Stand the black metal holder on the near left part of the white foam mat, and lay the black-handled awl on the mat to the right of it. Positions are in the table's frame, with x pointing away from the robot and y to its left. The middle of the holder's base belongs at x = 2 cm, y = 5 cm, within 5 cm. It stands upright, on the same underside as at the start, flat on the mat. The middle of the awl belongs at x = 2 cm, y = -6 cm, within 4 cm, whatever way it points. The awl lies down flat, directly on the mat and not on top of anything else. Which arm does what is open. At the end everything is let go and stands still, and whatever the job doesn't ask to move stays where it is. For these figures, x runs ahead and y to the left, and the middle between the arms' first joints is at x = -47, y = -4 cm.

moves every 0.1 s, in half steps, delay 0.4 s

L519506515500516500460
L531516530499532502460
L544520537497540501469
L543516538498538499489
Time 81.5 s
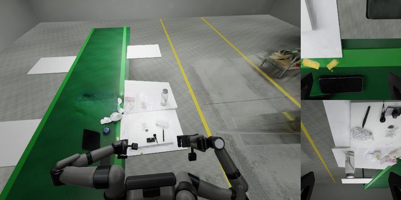C547 R555706352492583555401499488089e605702272 L450757350499600502507502400089e400671292

L543516538500538500500e522506542
L541518537499538502500e525508544
L543514541499540502500
L544516539500540500500
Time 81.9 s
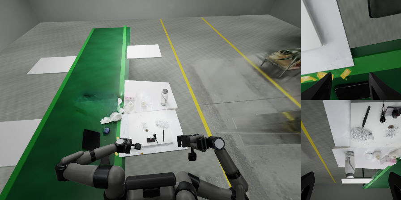C547 R555706352492583555401499488089e605702272 L458760357500600502481502402044e402674298

L543516541500538500500
L543518538497538501500
L544518539497538501500
L544518539500538500500
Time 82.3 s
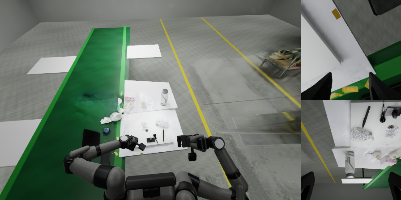C547 R555706352492583555401499488089e605702272 L467764364500600502454502411044e407677307

L545520535498538499500
L544522532497538501500
L544522537497538501500
L546522536497538501500
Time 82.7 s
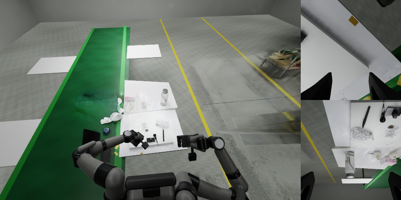C547 R555706352492583555401499488089e605702272 L475766373500600503430502428044e413681315

L546522536498538499500
L548522532498540499500
L545520530498536499500
L541516526497528498500
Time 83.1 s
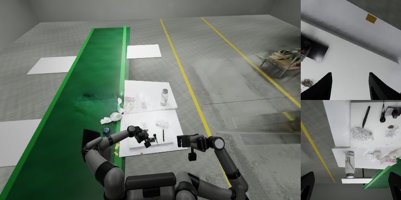C547 R555706352492583555401499488089e605702272 L484769381500600502413501451044e421686323

L534514522497522498500
L521510512498512499500
L518510508499510497500
L516510509499512497500
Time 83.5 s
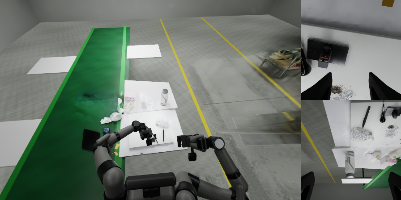C547 R555706352492583555401499488089e605702272 L491772388499600501403499475044e431690329

L516512509499510497500
L515510506499508497500
L514508504498508496500
L510508506497506498500
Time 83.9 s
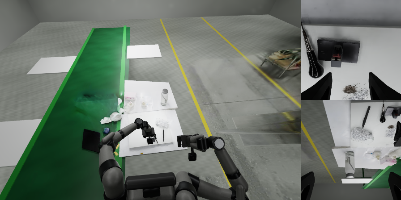C547 R555706352492583555401499488089e605702272 L495773391498600501401499485044e437692332

L510508506498506499500
L514508504499506497500
L512508503
L504508500
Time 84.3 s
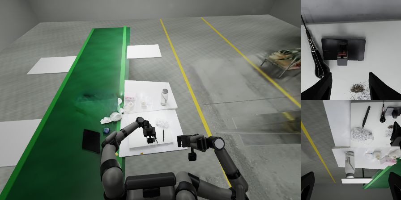C547 R555706352492583555401499488089e605702272 L497774392498600501400498492044e442693334

L501506498
L499506497
L500506496
L499506497
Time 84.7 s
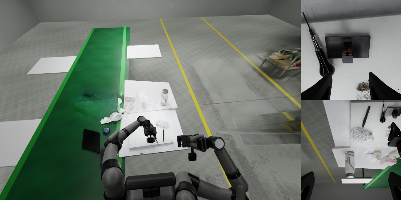C547 R555706352492583555401499488089e605702272 L498775394499600501400499495044e444693335

L499504497
hold
hold
hold
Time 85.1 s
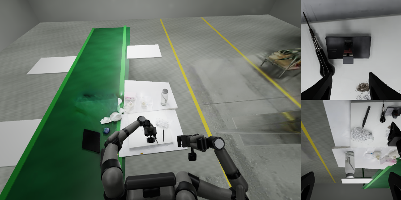C547 R555706352492583555401499488089e605702272 L499775393499600501400499495044e445693335

L502522497
L504538493500498500500
L503538490
L507528495
L506522501
L505524499
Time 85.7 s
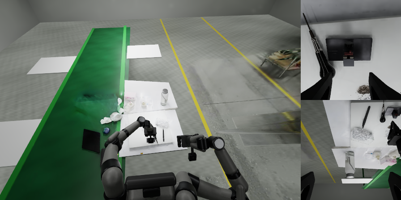C547 R555706352492583555401499488089e605702272 L498779393500600500400500494044e445695334

L504520498
L505514499
L504510500
L504510500
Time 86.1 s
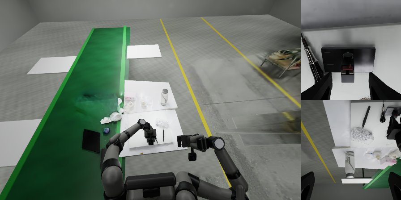C547 R555706352492583555401499488089e605702272 L498784392499600500400499493044e446698334

L503510502
L503510502
L504508500
L505502499
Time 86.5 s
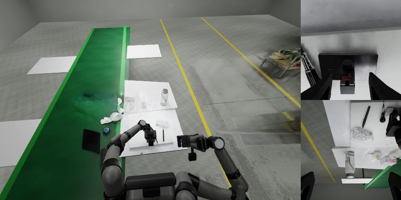C547 R555706352492583555401499488089e605702272 L499787392500600500400500493044e448699334

L504500500
hold
hold
hold
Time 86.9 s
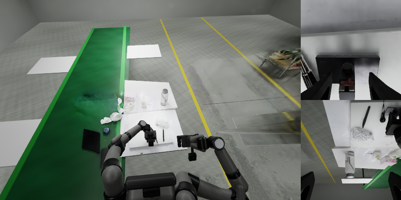C547 R555706352492583555401499488089e605702272 L499788392499600500400500493044e448700334

hold
hold
hold
hold
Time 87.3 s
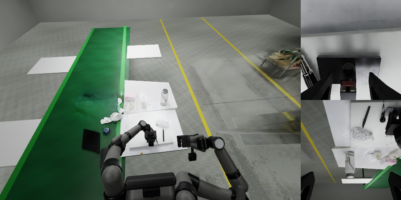C547 R555706352492583555401499488089e605702272 L499788392500600500400500493044e449700334

L500500500500498500460
L500500500500498500460
L498500499500500500471
L498500499499500502486
L498500499500498500486
L500500500500498500486
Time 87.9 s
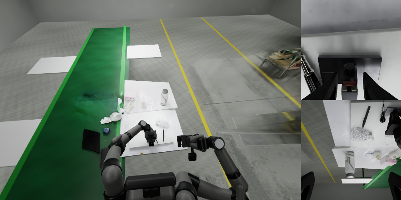C547 R555706352492583555401499488089e605702272 L499788392500600501400500493015e449700334

L497468501
L498434499
L491434508
L475454516
L469474510
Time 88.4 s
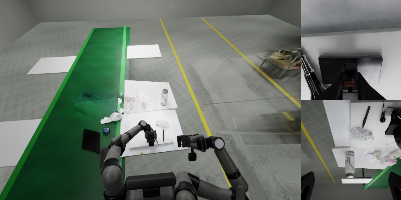C547 R555706352492583555401499488089e605702272 L501787391501600499400501493015e448699334

L468480507
L453482510
L436486512
L422490515
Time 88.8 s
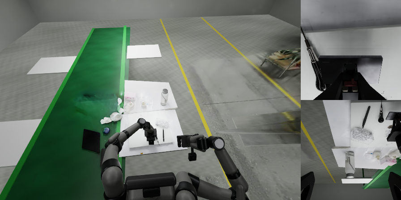C547 R555706352492583555401499488089e605702272 L498779391501600499400501493015e444695334

L419490516
L422492515
L419496516
L422498515
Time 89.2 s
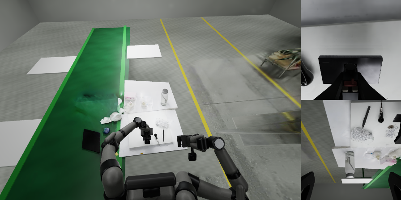C547 R555706352492583555401499488089e605702272 L488778392501600499400501493015e439693333

L450496511
L470502508
L477508508
L478516506
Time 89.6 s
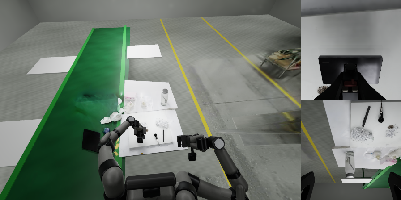C547 R555706352492583555401499488089e605702272 L474778394501600499400500494015e434692331

L483524502
L497530498
L503526499
L506518501
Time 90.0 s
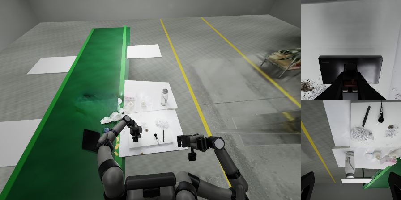C547 R555706352492583555401499488089e605702272 L466779396499600501400499492015e433692331

L505514503
L503512502
L506510501
L503508502
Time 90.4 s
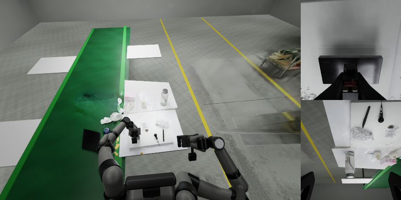C547 R555706352492583555401499488089e605702272 L465785396499600500400499492015e434695331

L502508504
L503508502
L504506500
L504502500
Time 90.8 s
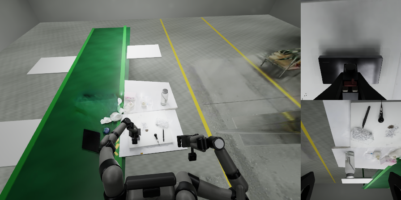C547 R555706352492583555401499488089e605702272 L465787396499600500400499492015e435697331

hold
hold
hold
hold
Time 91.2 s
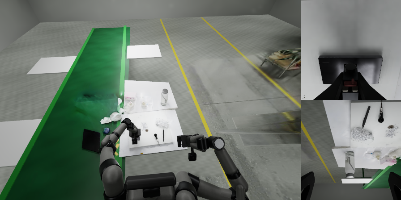C547 R555706352492583555401499488089e605702272 L465788396499600501400499492015e436698331

L503502499500502500526
L503502499500502500526
L501500498500500500522
L497498501500500500504
L496498502
L498498503
L496498502
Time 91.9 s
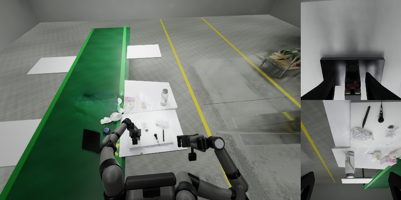C547 R555706352492583555401499488089e605702272 L466789396500600500400500493039e437698331

L499464502
L503430499500498500500
L500432507503496502500
L493456512504494505500
L498478503501496503500
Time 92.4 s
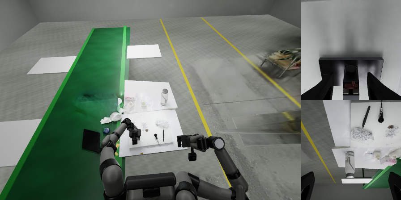C547 R555706352492583555401499488089e605702272 L467788395502600499400502492039e436696331

L511488497499498502500
L517490498501496503500
L523490500501494503500
L544490500502492501500
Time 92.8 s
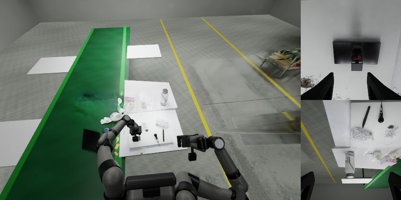C547 R555706352492583555401499488089e605702272 L469777396502600500400502491039e433691331

L563494499501490503500
L565498496501494503500
L571496497502494501500
L576496495500492500500
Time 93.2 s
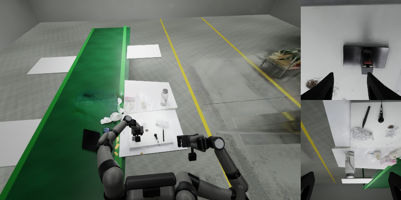C547 R555706352492583555401499488089e605702272 L473776396501600500401501486039e433691331

L571498492500492500500
L576498493500492500500
L573502489498492499500
L570504490498492499500
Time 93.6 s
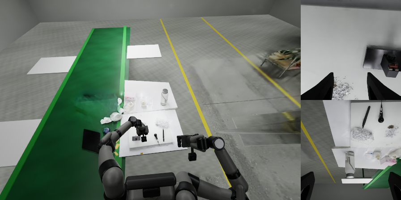C547 R555706352492583555401499488089e605702272 L485776396500600501402500479039e437692332

L544502491
L537502491499496502500
L534502492
L537502491497498501500
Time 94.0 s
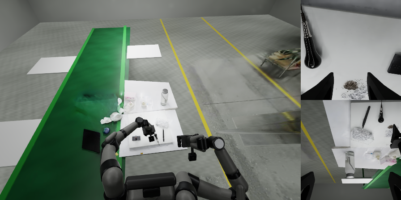C547 R555706352492583555401499488089e605702272 L499775395500600502404501472039e442694334

L532502493498496499500
L521502496
L515502495
L517502494
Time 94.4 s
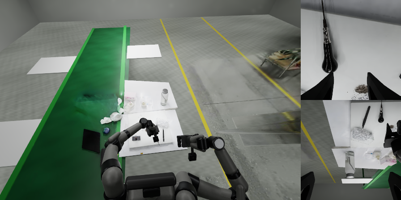C547 R555706352492583555401499488089e605702272 L506775394500600502404501471039e445695334

L516502496499498502500
L512504495
L509504496
L509504496
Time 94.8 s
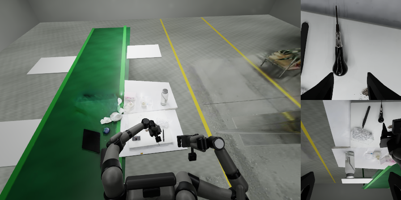C547 R555706352492583555401499488089e605702272 L509775394501600502405502469039e447696335

L505504496
L500504496
L498506496
L497504498
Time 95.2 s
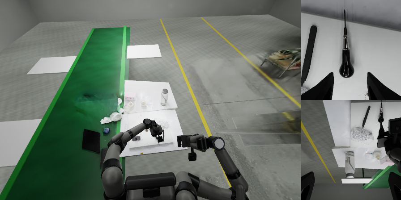C547 R555706352492583555401499488089e605702272 L512775394501600502405502468039e449696335

L497504498
hold
hold
hold
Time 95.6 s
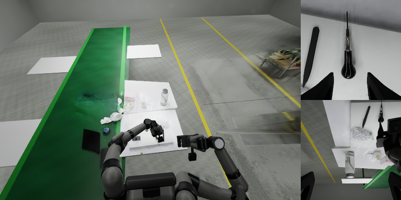C547 R555706352492583555401499488089e605702272 L512775394501600501405502468039e449696335

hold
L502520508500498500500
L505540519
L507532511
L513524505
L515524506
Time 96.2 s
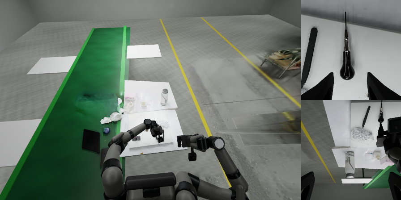C547 R555706352492583555401499488089e605702272 L511776394499600501406500467039e450697335

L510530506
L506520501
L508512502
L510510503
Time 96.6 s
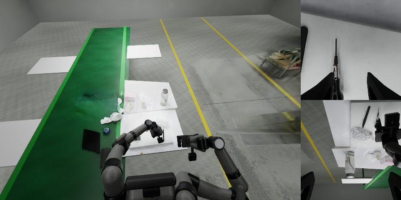C547 R555706352492583555401499488089e605702272 L512784396498600501406499467039e455699336

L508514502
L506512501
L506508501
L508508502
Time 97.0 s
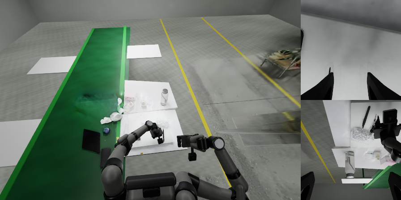C547 R555706352492583555401499488089e605702272 L512788396498600501406499467039e458701336

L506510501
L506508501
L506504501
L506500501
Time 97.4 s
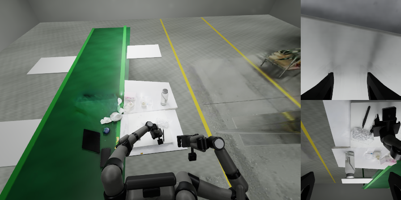C547 R555706352492583555401499488089e605702272 L512791396498600501406499467039e460702335

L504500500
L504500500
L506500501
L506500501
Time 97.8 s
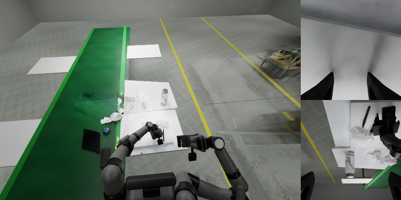C547 R555706352492583555401499488089e605702272 L512792396498600500406499467039e461702335

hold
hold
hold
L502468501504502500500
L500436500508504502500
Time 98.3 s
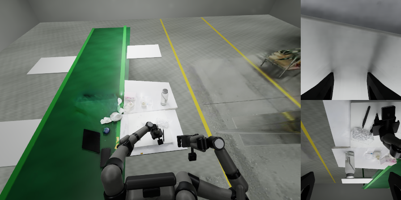C547 R555706352492583555401499488089e605702272 L512792397499600501406500467039e460702335

L499430506518510505500
L481448521525510509500
L478472518520510509500
L488480516516508504500
L494482522516506504500
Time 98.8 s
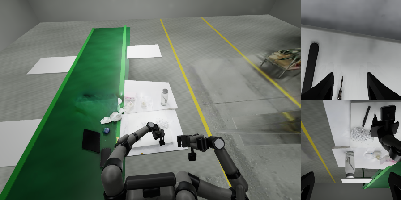C547 R555706352492583555401499488089e605702272 L517783395502600506404504472039e456701335

L497480526518508505500
L503484532522512506500
L507488532522512506500
L505490528518510505500
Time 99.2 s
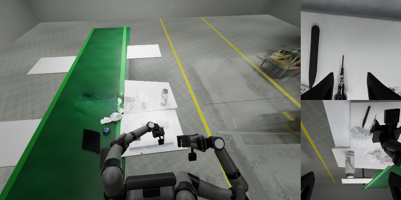C547 R555706352492583555401499488089e605702272 L515780398499598517402503478039e452698335

L504490525514508504500
L503490523514506504500
L501492519511506504500
L502492517510504503500
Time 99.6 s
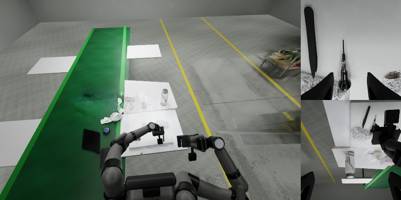C547 R555706352492583555401499488089e605702272 L515779403497595530401502486039e452697335

L502492517510504503500
L500492516510504503500
L499492518510504503500
L498492515508502502500
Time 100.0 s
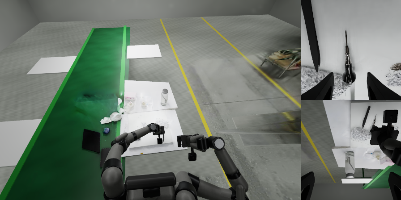C547 R555706352492583555401499488089e605702272 L516778406498593536401501490039e453696335

L499494509
L499494506
L499492506
L497492505
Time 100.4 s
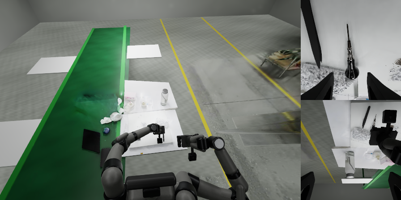C547 R555706352492583555401499488089e605702272 L516778408498591541400501493039e454696335

L497494505
L497496505
L498496503
hold
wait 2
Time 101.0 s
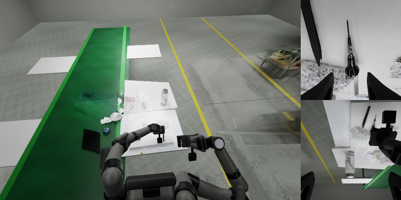C547 R555706352492583555401499488089e605702272 L516778408497591542400501493039e454696335

hold
L499514518500496500500
L498528536500490500500
L500536532498490499500
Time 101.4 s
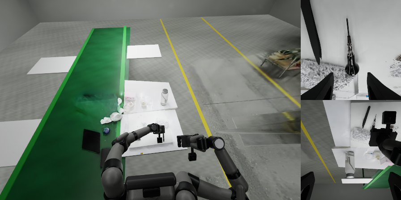C547 R555706352492583555401499488089e605702272 L516777409497591542400500493039e456696336

L511540513497496498500
L514536508498498496500
L511520502
L508518498
L504520500
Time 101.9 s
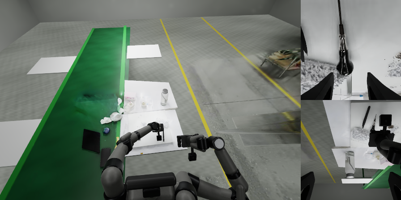C547 R555706352492583555401499488089e605702272 L514783416493590543401498486039e462697336

L504522500
L506522497
L509518496
L509516496
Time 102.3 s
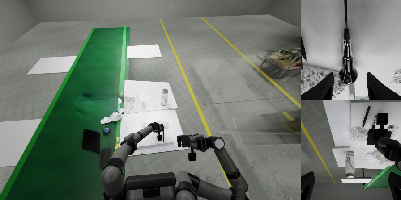C547 R555706352492583555401499488089e605702272 L514786419493590544401499485039e468698336

L506516497
L505518496
L507516492
L508512491
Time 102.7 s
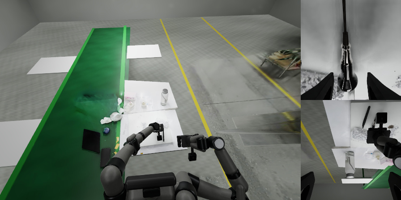C547 R555706352492583555401499488089e605702272 L514788420493590544401499485039e473698336

L505508491
L504506493
L503506495
L501506494
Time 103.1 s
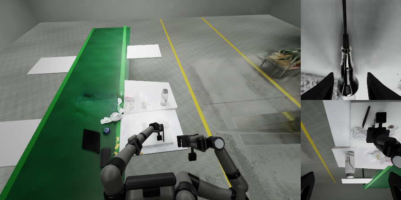C547 R555706352492583555401499488089e605702272 L514789420493590544401499485039e475699336

L502506492
hold
hold
hold
L499502502500500500461
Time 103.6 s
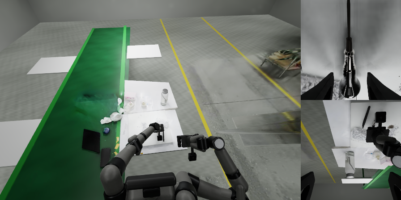C547 R555706352492583555401499488089e605702272 L515790419494590543401500486039e475699336

L501504503500500500461
L498506499499498502476
L506506494498500499482
L503506495497500501482
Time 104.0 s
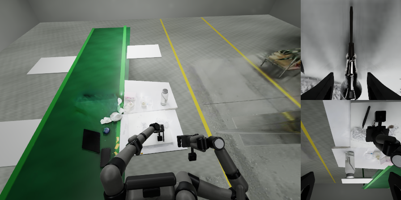C547 R555706352492583555401499488089e605702272 L515790420494590543401500486025e475699336

L499504497497500501482
L500484493
L500462493
L485456505
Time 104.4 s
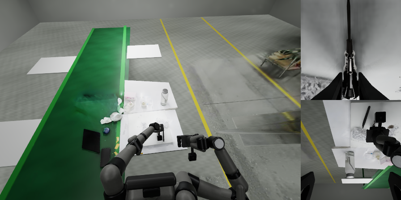C547 R555706352492583555401499488089e605702272 L514790420494590543401500485019e476699336

L478460518506496501490e455488506
L475474511505498503490e449498505
L478484501
L463488488
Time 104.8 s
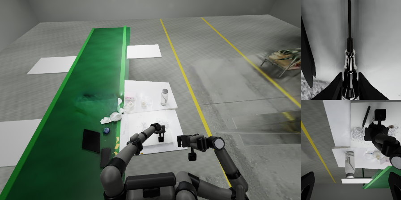C547 R555706352492583555401499488089e605702272 L518787416496592540401501487019e474696336

L453484485
L438486476
L425488473503496502490
L432488475
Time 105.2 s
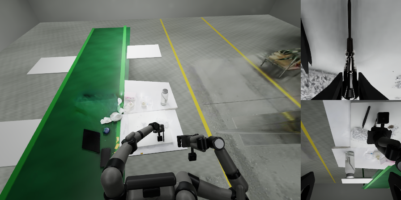C547 R555706352492583555401499488089e605702272 L514785414496591541401501487019e464695336

L439488481
L453486485
L471486495
L482488503
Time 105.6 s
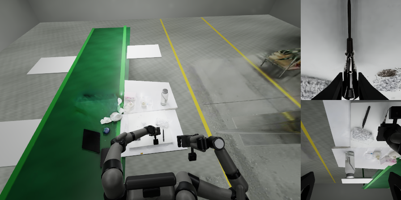C547 R555706352492583555401499488089e605702272 L503785406496592540401501487018e450693334

L490490506
L493496505
L493500508
L499504509
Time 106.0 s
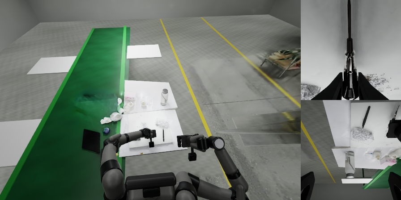C547 R555706352492583555401499488089e605702272 L496786402495591540401501486018e442691333

L501506510
L502508508
L501506510
L504502514
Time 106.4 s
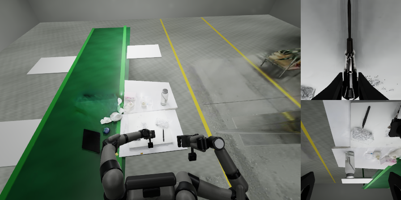C547 R555706352492583555401499488089e605702272 L495787401494591540401500486018e441691332

L504502514
L507502511
L507506508
L505504507
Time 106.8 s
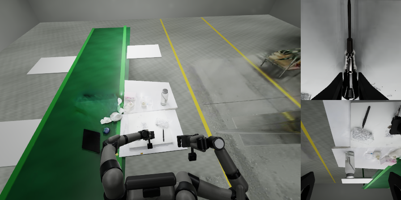C547 R555706352492583555401499488089e605702272 L493790401493591540401500485018e441693332

L504504505
L503504502
L503504502
L503504502
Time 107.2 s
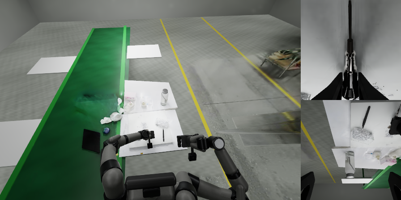C547 R555706352492583555401499488089e605702272 L493790402494591542401500485018e442693332

L503504502
L503504502
L503504502
L503504502500500500517
L503504502500500500517
L502504501502500501515
L503496506
L504496505
L504496505
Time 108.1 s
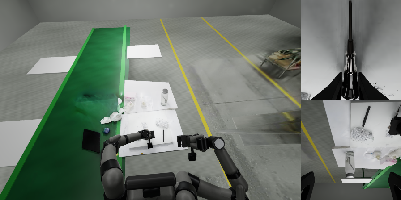C547 R555706352492583555401499488089e605702272 L493791402494591541401500485031e442693332

L503496506
L505466491
L507438476
L511416472
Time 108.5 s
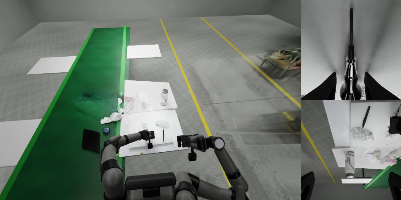C547 R555706352492583555401499488089e605702272 L494791402494591541401500485033e442693332

L492410486
L487442499
L494474506
L494494506
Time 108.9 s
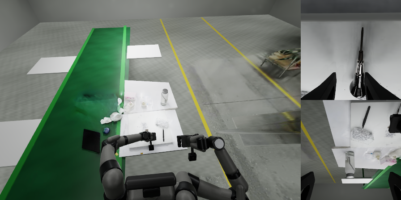C547 R555706352492583555401499488089e605702272 L498784395495591540401501488034e439690331

L494494506
L494494506
L496494507
L499494506
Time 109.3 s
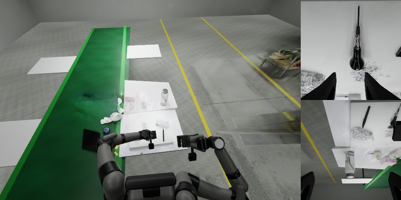C547 R555706352492583555401499488089e605702272 L497776395495591542401501487034e435684330

L498496503
hold
hold
hold
hold
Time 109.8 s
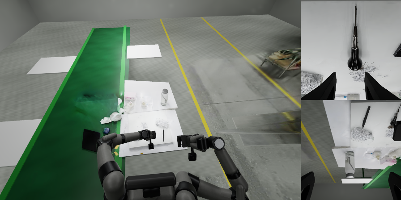C547 R555706352492583555401499488089e605702272 L496776395494590542401500487034e435684330

hold
hold
hold
hold
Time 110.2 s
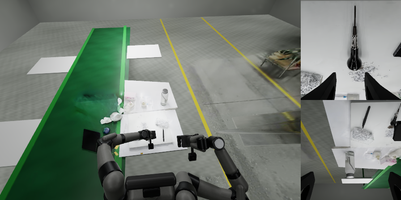C547 R555706352492583555401499488089e605702272 L496776395494590542401500487034e435684330

hold
hold
hold
hold
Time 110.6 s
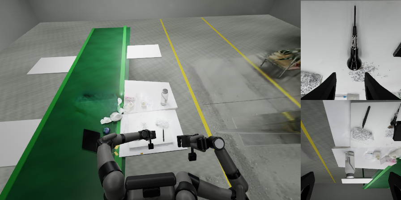C547 R555706352492583555401499488089e605702272 L496776395494590542401500487034e435684330

hold
hold
hold
hold
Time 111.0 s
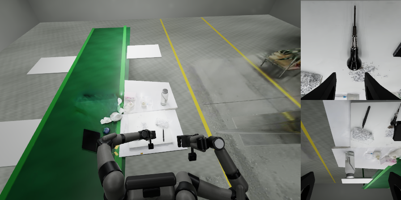C547 R555706352492583555401499488089e605702272 L496776395494590542401500487034e435684330

done
